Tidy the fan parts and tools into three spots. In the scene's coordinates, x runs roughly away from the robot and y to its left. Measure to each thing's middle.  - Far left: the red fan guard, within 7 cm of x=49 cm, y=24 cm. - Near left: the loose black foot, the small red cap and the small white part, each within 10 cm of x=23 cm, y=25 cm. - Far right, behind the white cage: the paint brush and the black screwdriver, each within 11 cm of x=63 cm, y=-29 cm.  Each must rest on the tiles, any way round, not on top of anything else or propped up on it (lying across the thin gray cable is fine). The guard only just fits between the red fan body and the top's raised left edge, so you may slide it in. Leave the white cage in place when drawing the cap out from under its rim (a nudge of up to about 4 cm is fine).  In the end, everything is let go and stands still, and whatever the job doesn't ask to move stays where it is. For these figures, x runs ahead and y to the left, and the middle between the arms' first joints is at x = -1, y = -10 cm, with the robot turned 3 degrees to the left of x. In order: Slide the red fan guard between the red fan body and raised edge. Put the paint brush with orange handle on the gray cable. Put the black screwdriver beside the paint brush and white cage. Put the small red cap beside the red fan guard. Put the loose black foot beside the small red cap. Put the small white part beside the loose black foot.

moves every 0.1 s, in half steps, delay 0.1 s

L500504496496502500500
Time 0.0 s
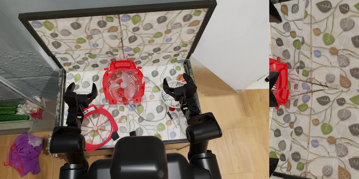C568 R546721361475525594597501526094e572752244 L434723353505525597600499495095e434754233

L501508490492504501500
L502514480486508503495
L503522472480512502495
L498532460475516506489
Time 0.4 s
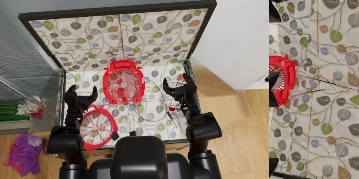C568 R546721361475525594597501526094e572752244 L435727350510535593600498490094e431753235

L494518473480508504491e372460512
L485532465467506507494e349436524
L491544443453516510490e317402529
L490558417439524512492e282358516
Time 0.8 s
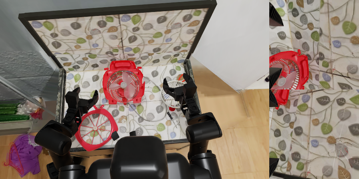C568 R546721361475525594597501526094e572752244 L438733345516546587598500482083e416748236

L483568398428530518487e268316509
L479582382418532523490e280284516
L469592379413528530487e316270531
L466592386419526535490e373290551
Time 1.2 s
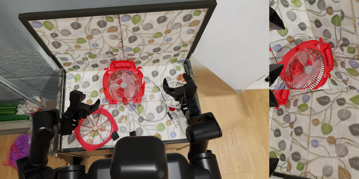C568 R546721361475525594597501526094e572752244 L442742332526571565593500463070e390728240

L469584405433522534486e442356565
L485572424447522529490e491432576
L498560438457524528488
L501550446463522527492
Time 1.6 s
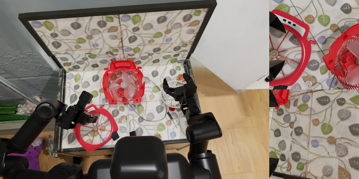C568 R546721361475525594597501526094e572752244 L438760312512597519584500446055e377702253

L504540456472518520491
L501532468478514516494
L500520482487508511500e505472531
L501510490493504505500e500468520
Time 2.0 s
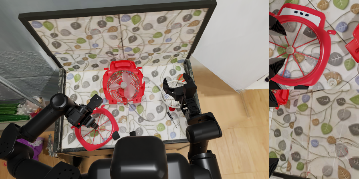C568 R546721361475525594597501526094e572752244 L439766305503600503579499438047e380701263

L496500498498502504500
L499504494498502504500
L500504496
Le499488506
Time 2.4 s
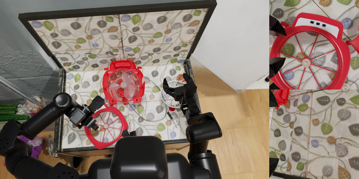C568 R546721361475525594597501526094e572752244 L438767304500600500578500437046e381697265

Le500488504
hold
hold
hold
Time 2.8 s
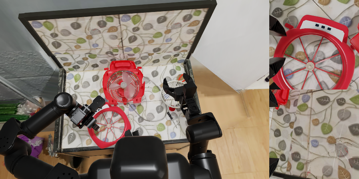C568 R546721361475525594597501526094e572752244 L439767304500600500577500437046e381696267

L516500501
L536502505
L572502507
L594502509e542488566
L580530507e541494558
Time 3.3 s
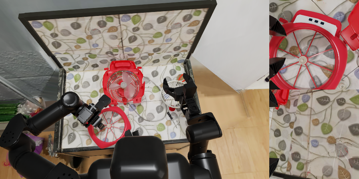C568 R546721361475525594597501526094e572752244 L449768305500600500578500438046e384698272

L551556509
L524566500
L511560493
L500542496e506506503
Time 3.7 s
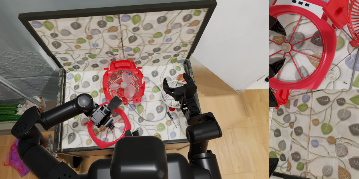C568 R546721361475525594597501526094e572752244 L458778306500600501578501437046e391700279

L504526496e503496506
L500510502500500500460
L502502500498500500460
L500500502500500500464
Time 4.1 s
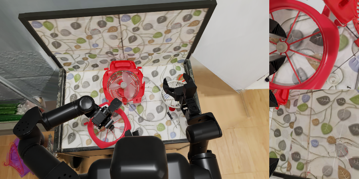C568 R546721361475525594597501526094e572752244 L458783306500600500578500437030e391701279

L502500500500502500477
L502500500500502500477
L502500500500500500477
hold
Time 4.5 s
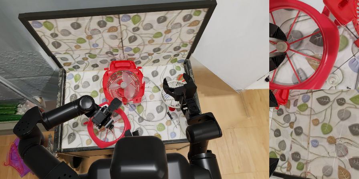C568 R546721361475525594597501526094e572752244 L458783306500600500578500437024e391700279

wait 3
L491492507
L482484516
L458488540500502500490
L440494559
L433496572502500502490
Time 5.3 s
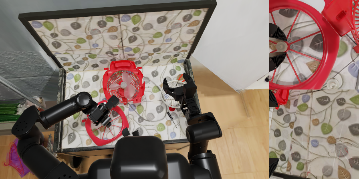C568 R546721361475525594597501526094e572752244 L453781310500600499576499436024e391699279

L437496573502502500490
L441496575e507484513
L445496573500502500490e511482517
L451494572
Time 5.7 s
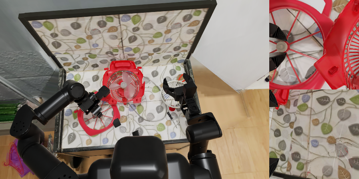C568 R546721361475525594597501526094e572752244 L440782325500600499576499434024e391697281

L460494567502502500490
L467494557
L471494552
L478498548500502500490e512458521
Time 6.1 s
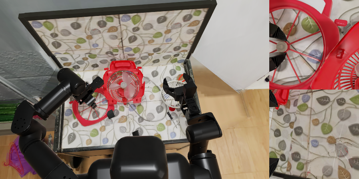C568 R546721361475525594597501526094e572752244 L431781338500600500574500433024e394693285

L475498550e514452523
L469496549502502504490
L474496548
L487506529
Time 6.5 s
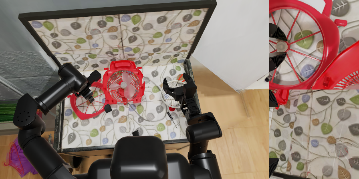C568 R546721361475525594597501526094e572752244 L427781348500600500573500432024e397687289

L491514515
L496512504498502500517e504490504
L498506500498502500517e502488502
L498500500500500500515
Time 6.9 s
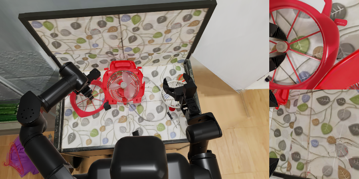C568 R546721361475525594597501526094e572752244 L426783351500600500573500432029e399686290

L498498500500500500507
hold
hold
hold
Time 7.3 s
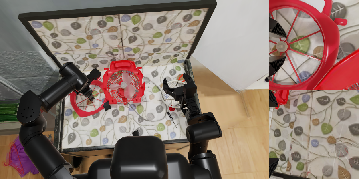C568 R546721361475525594597501526094e572752244 L426783351500600499573500431040e399685290

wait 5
R497506492498496500500 L500480500
R491510485496492500500 L500460500
R483522466492484497495 L492428497507492495500
R476532452488476495495e556488475 L487406493513488491500
R468548429483468490489e582478463 L467404487526476482500
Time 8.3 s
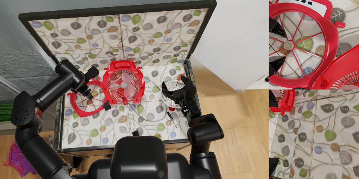C568 R542724356466529589594502535093e576751241 L425773350502600502575500434040e395681286

R467558417479462486490 L458412478535466473500e397486374
R457566404479454484485 L446428471539462473500e403492353
R455568400479452484489 L450438471538466479500
R451572395480450480485 L464452473532474485500
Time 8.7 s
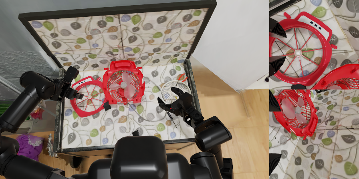C568 R533736338444544570579500562079e594744234 L416756346515595529589500454040e377679263

R451570397482450478490e603426493 L472462477525478488500
R448572393482450478486e597420515 L485476485517486491500
R451574395484450476490 L489488491510492497500
R448574391486448475485 L496496496
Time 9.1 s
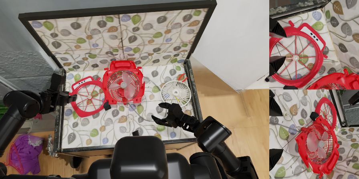C568 R523750316432561541551499586064e613731234 L410749342516587546594500467040e371679244

R448572393488450473489
R449564399492452475486
R453558403494452477491e499482596
R463548422496462482490e488492583
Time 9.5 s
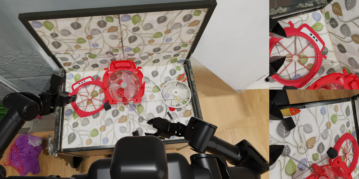C568 R512764295436575512518500598049e619723249 L410749342516587547594500467040e371680242

R471538441499470486494
R483524466501482490495
R490512479498492496500
R495504491500496498500
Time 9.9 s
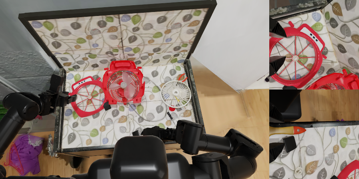C568 R507771285442581500501500600042e616722261 L410749342516587547594500467040e371680242

R495506491500494498500e498492522
R495502493e500492518
hold
hold
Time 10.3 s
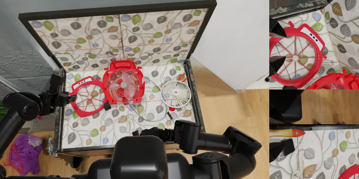C568 R506771283442582499498500600041e616722263 L410749342516587547594500467040e371680242

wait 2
R510516501
R520530502
R518554500
R506566497
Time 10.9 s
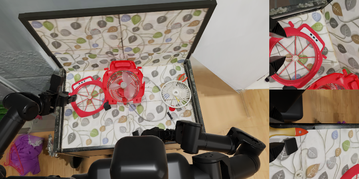C568 R508775284442581500498499600041e619719262 L410749342516587547594500467040e371680242

R501558492
R496542496
R494528497
R494520497
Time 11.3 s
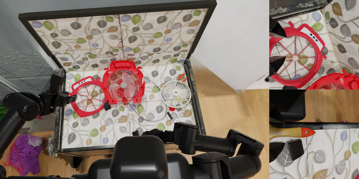C568 R508785284443582499498500600041e619720260 L410749342516587547594500467040e371680242

R496510500500498500460
R498502500500498500460
R498498500500500500469
R500500500500500500479
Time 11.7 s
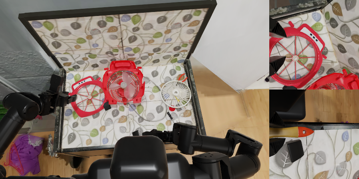C568 R508787284443582499497500600023e618720260 L410749342516587547594500467040e371680242

R498500500500500500479
R498500500500500500479
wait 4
R505484490
R512468483
R511432489
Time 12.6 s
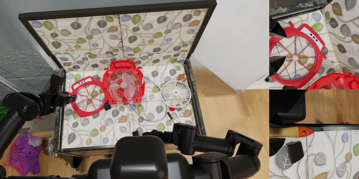C568 R508785282443582498497500600023e619720260 L410749342516587547594500467040e371680242

R508406499
R522404542506502503490
R541414580508504503490
R562454612510506499490
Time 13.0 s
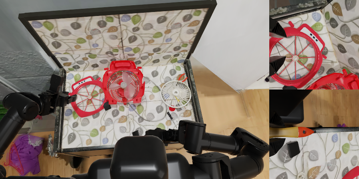C568 R514767286443582498498501600023e623713261 L410749342516587547594500467040e371680242

R567484625510506499490
R577502625508508497490
R575502625506508499490
R571502625506508499490
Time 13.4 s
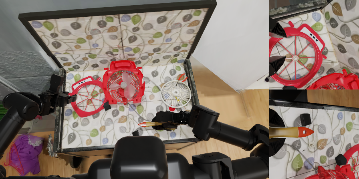C568 R525765307442582504500496600023e628702260 L410749342516587547594500467040e371680242

R569500629508510499490
R558500630508508499490
R548500631506508499490
R534500632506508501490
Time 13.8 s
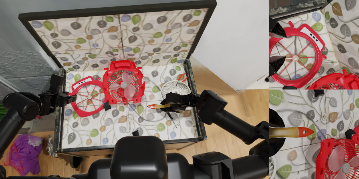C568 R538765333443582510505491599023e626702264 L410749342516587547594500467040e371680242

R526500635506508501490
R514502636506508501490
R505502639506506501490
R494502636506506499490
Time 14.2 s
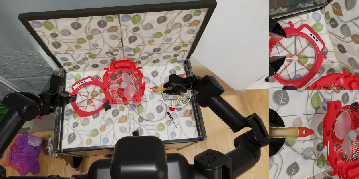C568 R542766360444581516510487599023e617710276 L410749342516587547594500467040e371680242

R488502635506508499490
R476506630506506501490
R474512630506506501490
R481544599504506498490
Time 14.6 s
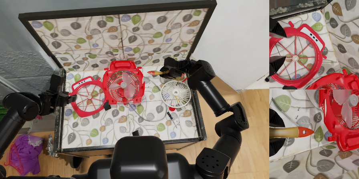C568 R538767388445580522513482597023e600714292 L410749342516587547594500467040e371680242

R490572569
R501580532
R505568511
R508544505
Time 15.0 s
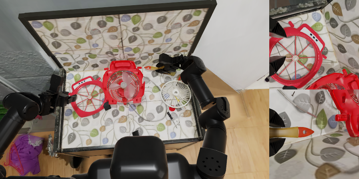C568 R535780399446580524515481597023e584714301 L410749342516587547594500467040e371680242

R504530500
R502512502500502500514
R502502502500500500514
R500500502502500500512
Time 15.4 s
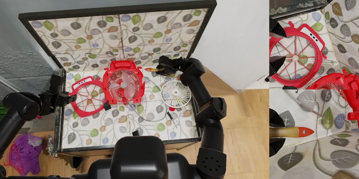C568 R535786400446581524516481597030e581715302 L410749342516587547594500467040e371680242

R500500502502500500505
hold
R504500500
R504500500
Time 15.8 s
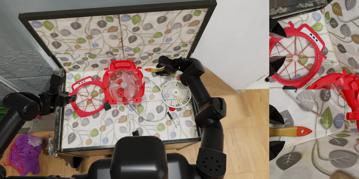C568 R535785400446580525515481597035e581715302 L410749342516587547594500467040e371680242

hold
R504500500
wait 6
R500480498
R500460496
R502438474498510500500
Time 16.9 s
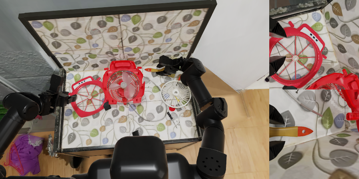C568 R536783400446581525516481597035e584715300 L410749342516587547594500467040e371680242

R504428452496518500500
R506450414494526497500
R508474386492534497500
R512492369490536497500
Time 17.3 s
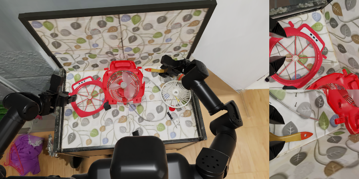C568 R540773388454583531533484593035e598717291 L410749342516587547594500467040e371680242

R512494371492536499500
R514494373492536499500
R516496373490538501500
R515490375490538503500
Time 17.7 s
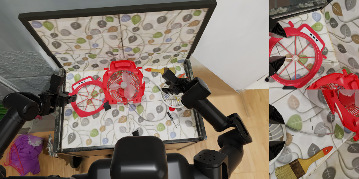C568 R545773361466587537559489580035e607723276 L410749342516587547594500467040e371680242

R505496424494522503500
R526490412494532497500e541476472
R531490380490540499500e541488446
R536492351486550501500e554484415
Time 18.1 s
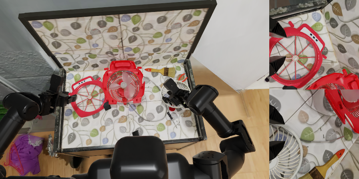C568 R545773347470587538570493571035e610725269 L410749342516587547594500467040e371680242

R540488347484552501500e567466400
R544486345482552500500e574454392
R542492371484544499500e560454409
R532500409486528499500e540464435
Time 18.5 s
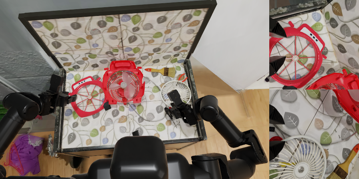C568 R549772328478589540586498552035e618721258 L410749342516587547594500467040e371680242

R510504457494508499496
R503498484498504500500
R499498492
hold
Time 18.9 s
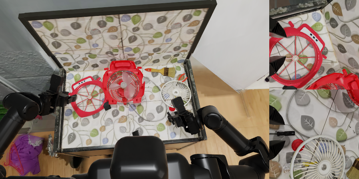C568 R552772319482591538590500544032e623717250 L410749342516587547594500467040e371680242

hold
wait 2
R500514500
R500530502
R498548504500496502500
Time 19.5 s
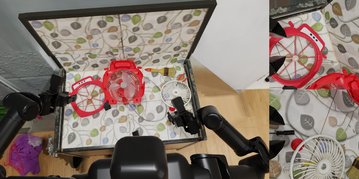C568 R552774319482591538590499544031e622718249 L410749342516587547594500467040e371680242

R498558504
R498550502e495510493
R498540502498498500500e500500500
R500530500
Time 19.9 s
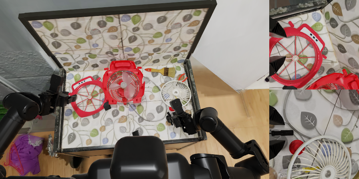C568 R552784321480590538589500546031e620722247 L410749342516587547594500467040e371680242

R500520500
R498510500500500502469
R498504500500500500469
R500502498500500500478
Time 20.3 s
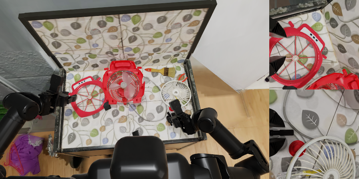C568 R552787321481590538589500546018e620723247 L410749342516587547594500467040e371680242

R498500500500500500488
R500500500498500500488
R498500500500500500488
hold
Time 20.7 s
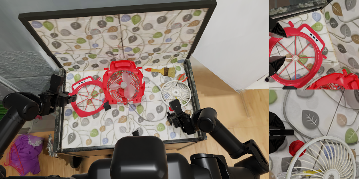C568 R552787321481591538589500546013e619723247 L410749342516587547594500467040e371680242

hold
hold
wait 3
R500478500
R500458502
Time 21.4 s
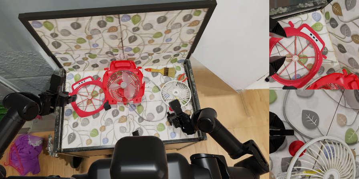C568 R551787320481591537589500546013e619723248 L410749342516587547594500467040e371680242

R489434527500492500490
R478420546502484500490
R458444585504472498490e477480616
R440478607502462498490e445494636
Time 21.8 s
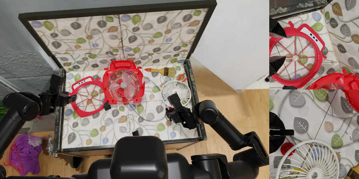C568 R547775326476591535584501554013e618720259 L410749342516587547594500467040e371680242

R435492623502458498490
R437492623500458500490
R446494628500458500490e468414612
R453498638500452498490e472386612
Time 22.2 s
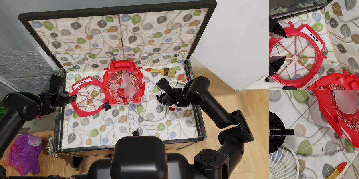C568 R534773348467590528566501575013e606718282 L410749342516587547594500467040e371680242

R474502654503446494490e456388606
R493506664503444492490e435406598
R512522656501446492490e418436583
R529538641501454490490e401466569
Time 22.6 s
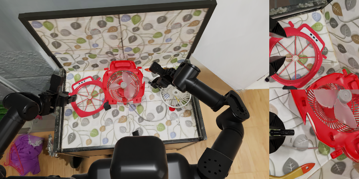C568 R526774373458589517540502592013e598704298 L410749342516587547594500467040e371680242

R535558583501478492490
R525566532498496496490
R513552507
R506532501
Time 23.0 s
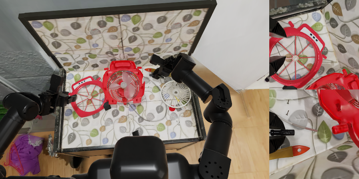C568 R529784388459590511525500597013e585703306 L410749342516587547594500467040e371680242

R504514500500502500514
R502506500500500498512
R502500500500500500510
hold
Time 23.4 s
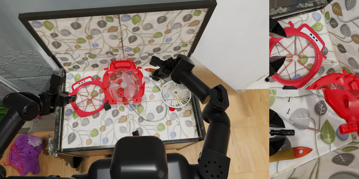C568 R530787388459591510525500597022e584704306 L410749342516587547594500467040e371680242

hold
hold
hold
hold
hold
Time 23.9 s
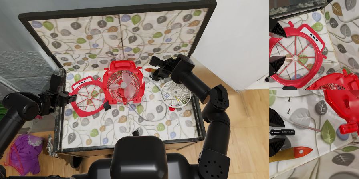C568 R530787388459591510525500597024e585703306 L410749342516587547594500467040e371680242

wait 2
R500480500
R500460498
R506434482500516498500
R511424465500530496500
R513444441500540496506
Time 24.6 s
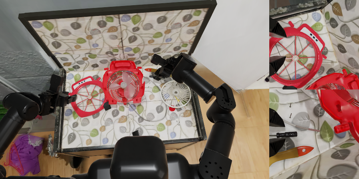C568 R532779385461591513534501594024e590702304 L410749342516587547594500467040e371680242

R517470425498550496506
R522492412496554496508
R522496414496556498505
R522498416494556499506
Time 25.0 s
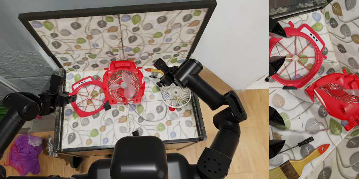C568 R537773371473593525566499575030e598707297 L410749342516587547594500467040e371680242

R528498408494564497505e523556446
R542498393492576495507e553542426
R556496375489588493505e575532406
R571498356483600492507e588522392
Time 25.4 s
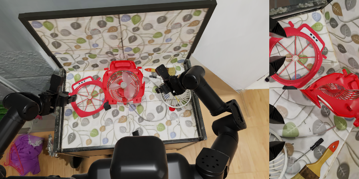C568 R536773361477592532582501557037e601715290 L410749342516587547594500467040e371680242

R581504339475606490505e591512386
R581514333471598489506e582502391
R564518343474582494500e565494407
R535514383484556499505e544490436
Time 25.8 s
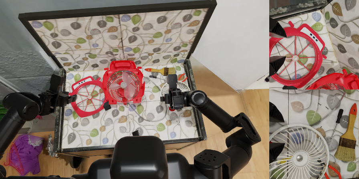C568 R548772341498595532600501501043e614717274 L410749342516587547594500467040e371680242

R515506425492536499500
R510502461496522500500
R505504472496512500500
R505502484498508500500e514474505
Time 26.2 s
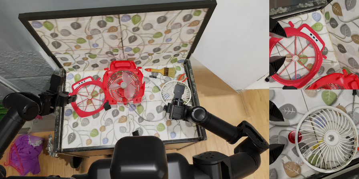C568 R551773327506596526597501475047e619715266 L410749342516587547594500467040e371680242

R503500490500504500500e511476507
R503500494
hold
hold
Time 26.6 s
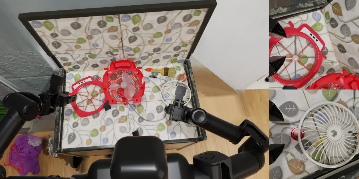C568 R552773325507597525596501472047e621712266 L410749342516587547594500467040e371680242

hold
R501516506
R505530512500498498500
R510550519498496498500
R510560521e495500512
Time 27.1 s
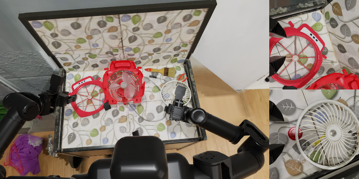C568 R553779327506597525596500474047e621712267 L410749342516587547594500467040e371680242

R510552519498498500500e497498512
R511538515
R507526513
R501520508
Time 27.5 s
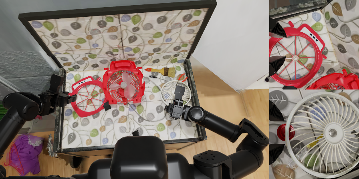C568 R555786330506597525597500474047e620713268 L410749342516587547594500467040e371680242

R500512504500498498460
R500504502500500498460
R498500500500500500462
R500502500500500500465
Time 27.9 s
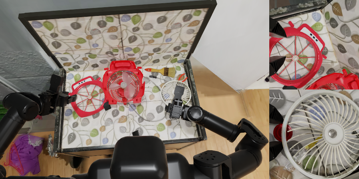C568 R555788331507597525597500475036e619714268 L410749342516587547594500467040e371680242

R500502500500500500465
R498502500500500500465
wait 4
R496500480
R491498461
R488470455
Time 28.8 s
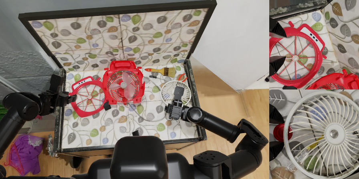C568 R554788329506597525597500474036e620714268 L410749342516587547594500467040e371680242

R488440459500496500490
R451424469506480501490
R418424474508466499490
R382454477510454501490e457526554
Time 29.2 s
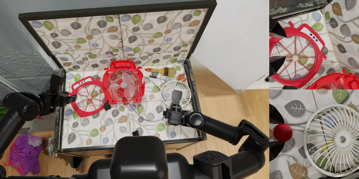C568 R548777321506596527599499483036e620712268 L410749342516587547594500467040e371680242

R369486478512446501490e442532563
R366502474512442501490
R370502476512444503490
R369502478510446503490
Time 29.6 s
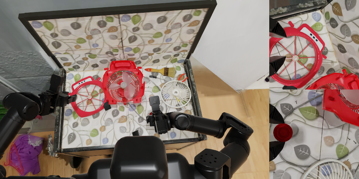C568 R521774316492593535598500522036e608719279 L410749342516587547594500467040e371680242

R369502478510446503490e420508567
R369502478512446505490e418496567
R373502480512444505490
R371502478509444507490
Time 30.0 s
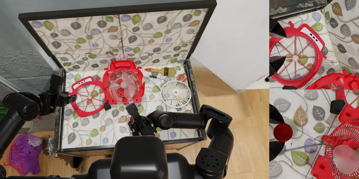C568 R493774311474590535581500558036e591722292 L410749342516587547594500467040e371680242

R371500482509446507490
R371502480507446509490
R371502480507446509490
R375502481507448509490
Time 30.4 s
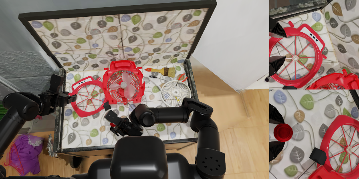C568 R465774306455586525550501586036e571720301 L410749342516587547594500467040e371680242

R373502480505448509490
R387518484505452509490
R401534487503458508490
R445554491502476502490
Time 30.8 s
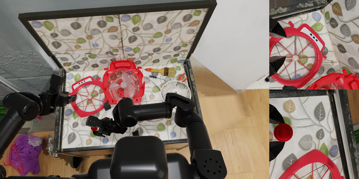C568 R439777301442581508515501599036e553716305 L410749342516587547594500467040e371680242

R478558500502490498490
R498548500e493524485
R500532498e499524486
R499514494498502502514
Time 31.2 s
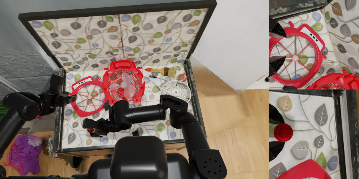C568 R434787300441581504507499600036e547716304 L410749342516587547594500467040e371680242

R498502500500502502513
R500500500500500500511
R502500502500500500505
hold
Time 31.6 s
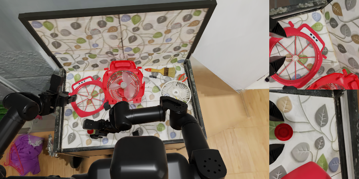C568 R433788300441580504507500600047e548718303 L410749342516587547594500467040e371680242

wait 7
R500480500
R502460500
R518434502502498502500
R534422501502494504500
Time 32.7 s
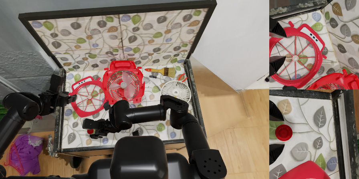C568 R435783299441581504506500600048e550716304 L410749342516587547594500467040e371680242

R572440499501488508500
R607464496501486512500
R627488492501484512507e656494484
R626496483499482512507e656490466
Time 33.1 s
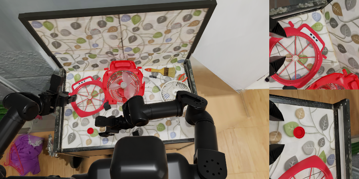C568 R452772300436576499498500600048e570712305 L410749342516587547594500467040e371680242

R624498481497482512508
R626500483499482512505
R628500486499484512505
R628502486497484510500
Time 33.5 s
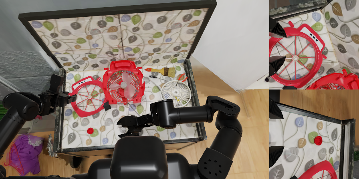C568 R477771297429570489485499599056e600706295 L410749342516587547594500467040e371680242

R610502488497486508500
R593502492497490508500e569478422
R567502494497492506500e545490442
R548506498498496504500
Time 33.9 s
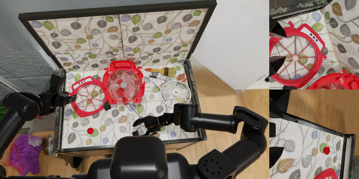C568 R499771294426565480474499597059e619700280 L410749342516587547594500467040e371680242

R526500502
R518504504
R506502499
R504502500
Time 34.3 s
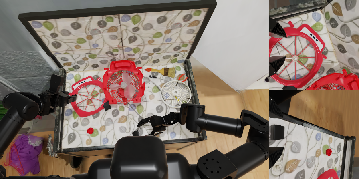C568 R504771295425563479473499596059e622698276 L410749342516587547594500467040e371680242

hold
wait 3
R494518497
R486532497
R477550492498504500500
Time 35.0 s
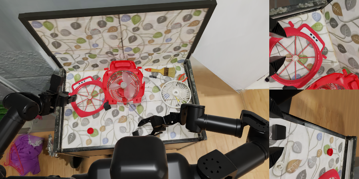C568 R504773295425563479473499596059e622699276 L410749342516587547594500467040e371680242

R473558491
R477552488
R481540492498502500500
R486528497
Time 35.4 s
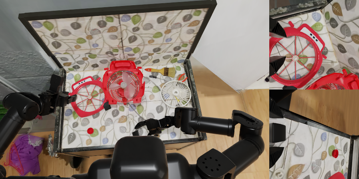C568 R499783293425563480475500597059e618705279 L410749342516587547594500467040e371680242

R488520497
R494510499502500502460
R496502498502500502460
R498502498500500500460
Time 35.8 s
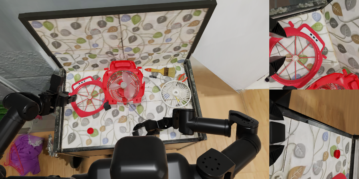C568 R497786293424563481475500597042e616708280 L410749342516587547594500467040e371680242

R500502500500500500460
R500502500500500500460
R500502500500500498460
hold
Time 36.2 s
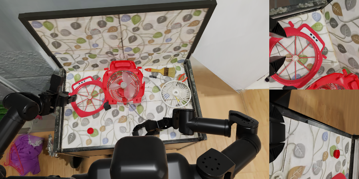C568 R497786293424563481475500597041e616708280 L410749342516587547594500467040e371680242

hold
hold
hold
R498482500
R498462500
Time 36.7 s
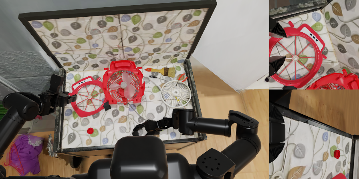C568 R497786292425563481475500597041e616707280 L410749342516587547594500467040e371680242

R478436504500502502490
R457422508502506502490
R415442510504508504490
R382468511502510504490
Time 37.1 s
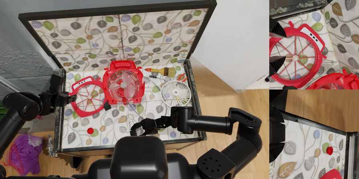C568 R492776293425564483479501598041e614706283 L410749342516587547594500467040e371680242

R373486510500512502490
R374494515502512502490e396568539
R372498512500512502490e389572526
R370498512498516504490
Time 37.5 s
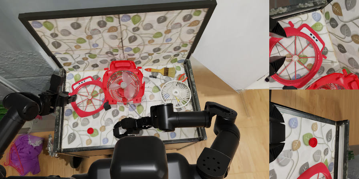C568 R466774296424564490487500599041e595716293 L410749342516587547594500467040e371680242

R372496514500516502490
R374500513500514502490
R372498512500514502490
R376502513498514502490
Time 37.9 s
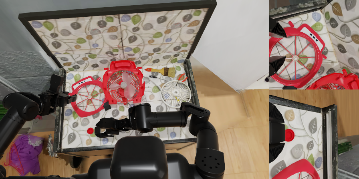C568 R437775299423563500499499600041e567727296 L410749342516587547594500467040e371680242

R390516512498512502490e392526476
R408536514500512500490e408522470
R447550507498508500490
R478552504
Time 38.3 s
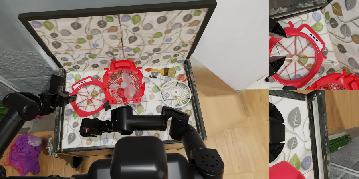C568 R419779300422563505506500600041e549731293 L410749342516587547594500467040e371680242

R496544502
R496526496
R496508498500500502515
R498502500500500500515
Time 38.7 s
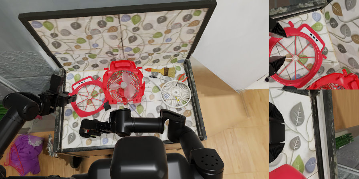C568 R418786301423563505507500600042e547732291 L410749342516587547594500467040e371680242

R498500500500500500513
R498498500500500502506
hold
hold
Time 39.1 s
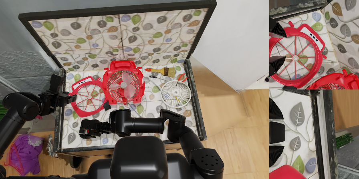C568 R418786301422563505507500600055e547733290 L410749342516587547594500467040e371680242

hold
hold
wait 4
R500478500
R502458500
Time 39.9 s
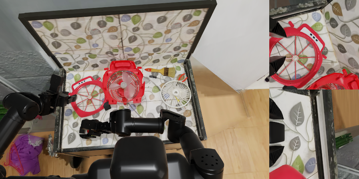C568 R418786301422563505507500600055e548732291 L410749342516587547594500467040e371680242

R523430510
R549418518500502498500
R586442528
R612468532502500498500
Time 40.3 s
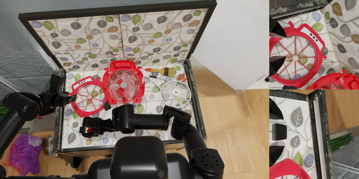C568 R426774302423564505507501600055e555730294 L410749342516587547594500467040e371680242

R631494534501500494500
R626488530500500496500
R626490530500500496494
R626492530500500496494
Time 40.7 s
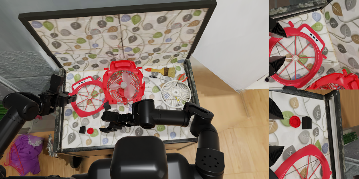C568 R452773308426567505507501600054e578725295 L410749342516587547594500467040e371680242

R627492534503500494494
R626492532e604462461
R610492530502502496500e588468456
R596496523
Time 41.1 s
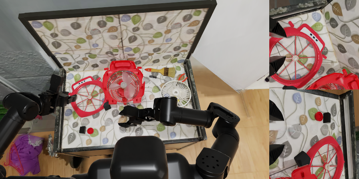C568 R478772314428569505507500600049e600717290 L410749342516587547594500467040e371680242

R565494516500500498500
R547498514
R523494508
R515498507
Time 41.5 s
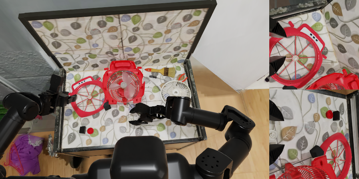C568 R491772316429571504507501600048e610712284 L410749342516587547594500467040e371680242

R504496504
R502498502
hold
R500498502
R500496504
R500496504
R500498502
R496512504
R492526503
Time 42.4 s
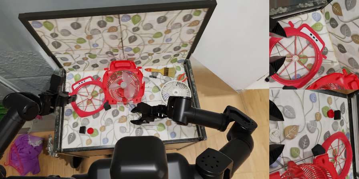C568 R493772317429570505507500600048e611712283 L410749342516587547594500467040e371680242

R486548499
R484558499
R488552499
R490542499
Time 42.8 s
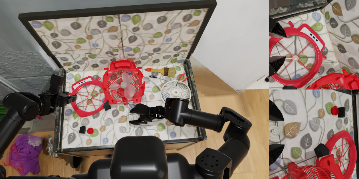C568 R490781318429570505507499600048e608715283 L410749342516587547594500467040e371680242

R492528497
R494520495
R496510498500500500460
R496504498500500500460
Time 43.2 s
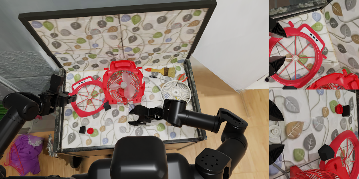C568 R489786318429571505507500600044e606718283 L410749342516587547594500467040e371680242

R496502500500500500461
R498502500500500500477
R498502500500500500477
R498502500500500498477
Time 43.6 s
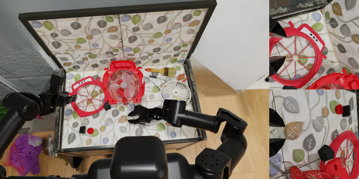C568 R489786318429570505507500600024e606718283 L410749342516587547594500467040e371680242

hold
hold
hold
hold
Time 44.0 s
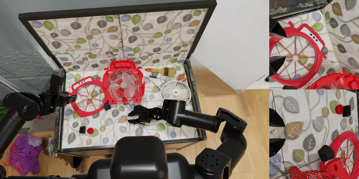C568 R489786318430571505507500600024e606718284 L410749342516587547594500467040e371680242

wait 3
R500480498
R500460498
R477434492
R457420486
R415440462
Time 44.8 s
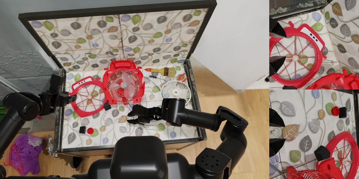C568 R487779316431572505508501600024e604717286 L410749342516587547594500467040e371680242

R392470450
R382490433e394568512
R383498437e388570500
R383500439
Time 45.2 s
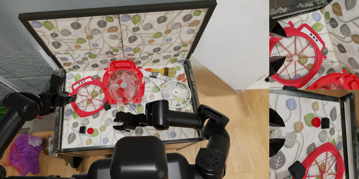C568 R465774305431572506507499600024e586726290 L410749342516587547594500467040e371680242

R383500439
R385502437
R385506435
R397520442
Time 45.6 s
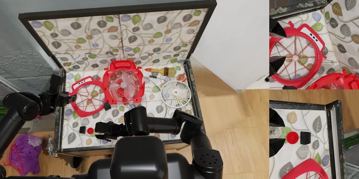C568 R441774293430571506507499600024e562735288 L410749342516587547594500467040e371680242

R410534450
R449550469
R477556486
R496546500
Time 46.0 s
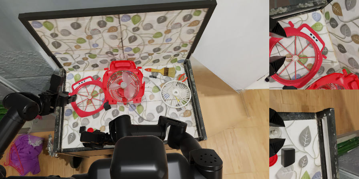C568 R426781284429571505507499600024e548738284 L410749342516587547594500467040e371680242

R500530498
R500512502498502502515
R502506502498502502515e505494509
R502502502500500500512e503494510
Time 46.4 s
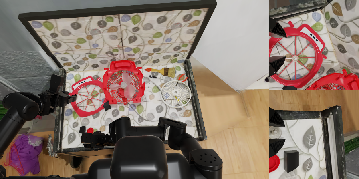C568 R425786284429571505507500600029e548739283 L410749342516587547594500467040e371680242

R501502506502500500506
hold
hold
hold
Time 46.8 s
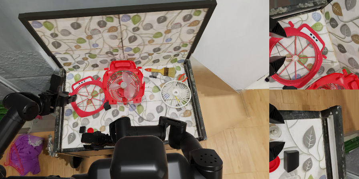C568 R425786284429571505507500600038e549738284 L410749342516587547594500467040e371680242

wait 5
R504482500
R508466499
R516442499
R526426500
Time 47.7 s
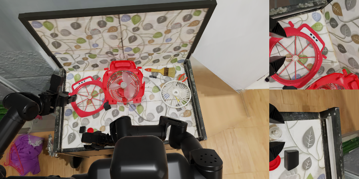C568 R427782284430571505507500600038e550738284 L410749342516587547594500467040e371680242

R556424499
R583432497
R595452497e577490515
R591462494e585482520
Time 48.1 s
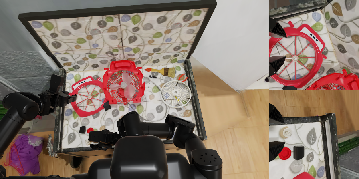C568 R441769282430571505507501600038e558738285 L410749342516587547594500467040e371680242

R578474501
R562476500
R540484500
R526490500e530474521
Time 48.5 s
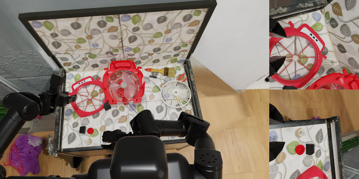C568 R456764282429571505507500600038e572736287 L410749342516587547594500467040e371680242

R512494497e518476522
R506498503
hold
hold
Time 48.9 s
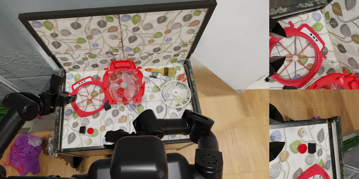C568 R458763282429570505508500600038e576733289 L410749342516587547594500467040e371680242

hold
hold
hold
hold
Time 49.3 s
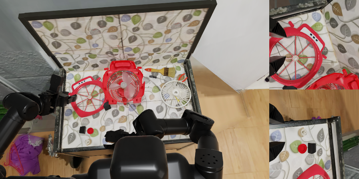C568 R458763282429570505508500600038e576733289 L410749342516587547594500467040e371680242

hold
hold
hold
hold
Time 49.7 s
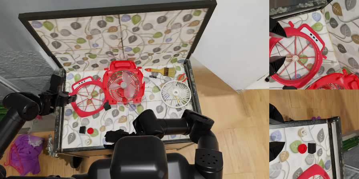C568 R458763282429570505508500600038e576733289 L410749342516587547594500467040e371680242

hold
hold
hold
hold
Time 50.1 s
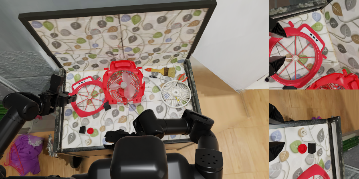C568 R458763282429570505508500600038e576733289 L410749342516587547594500467040e371680242

done
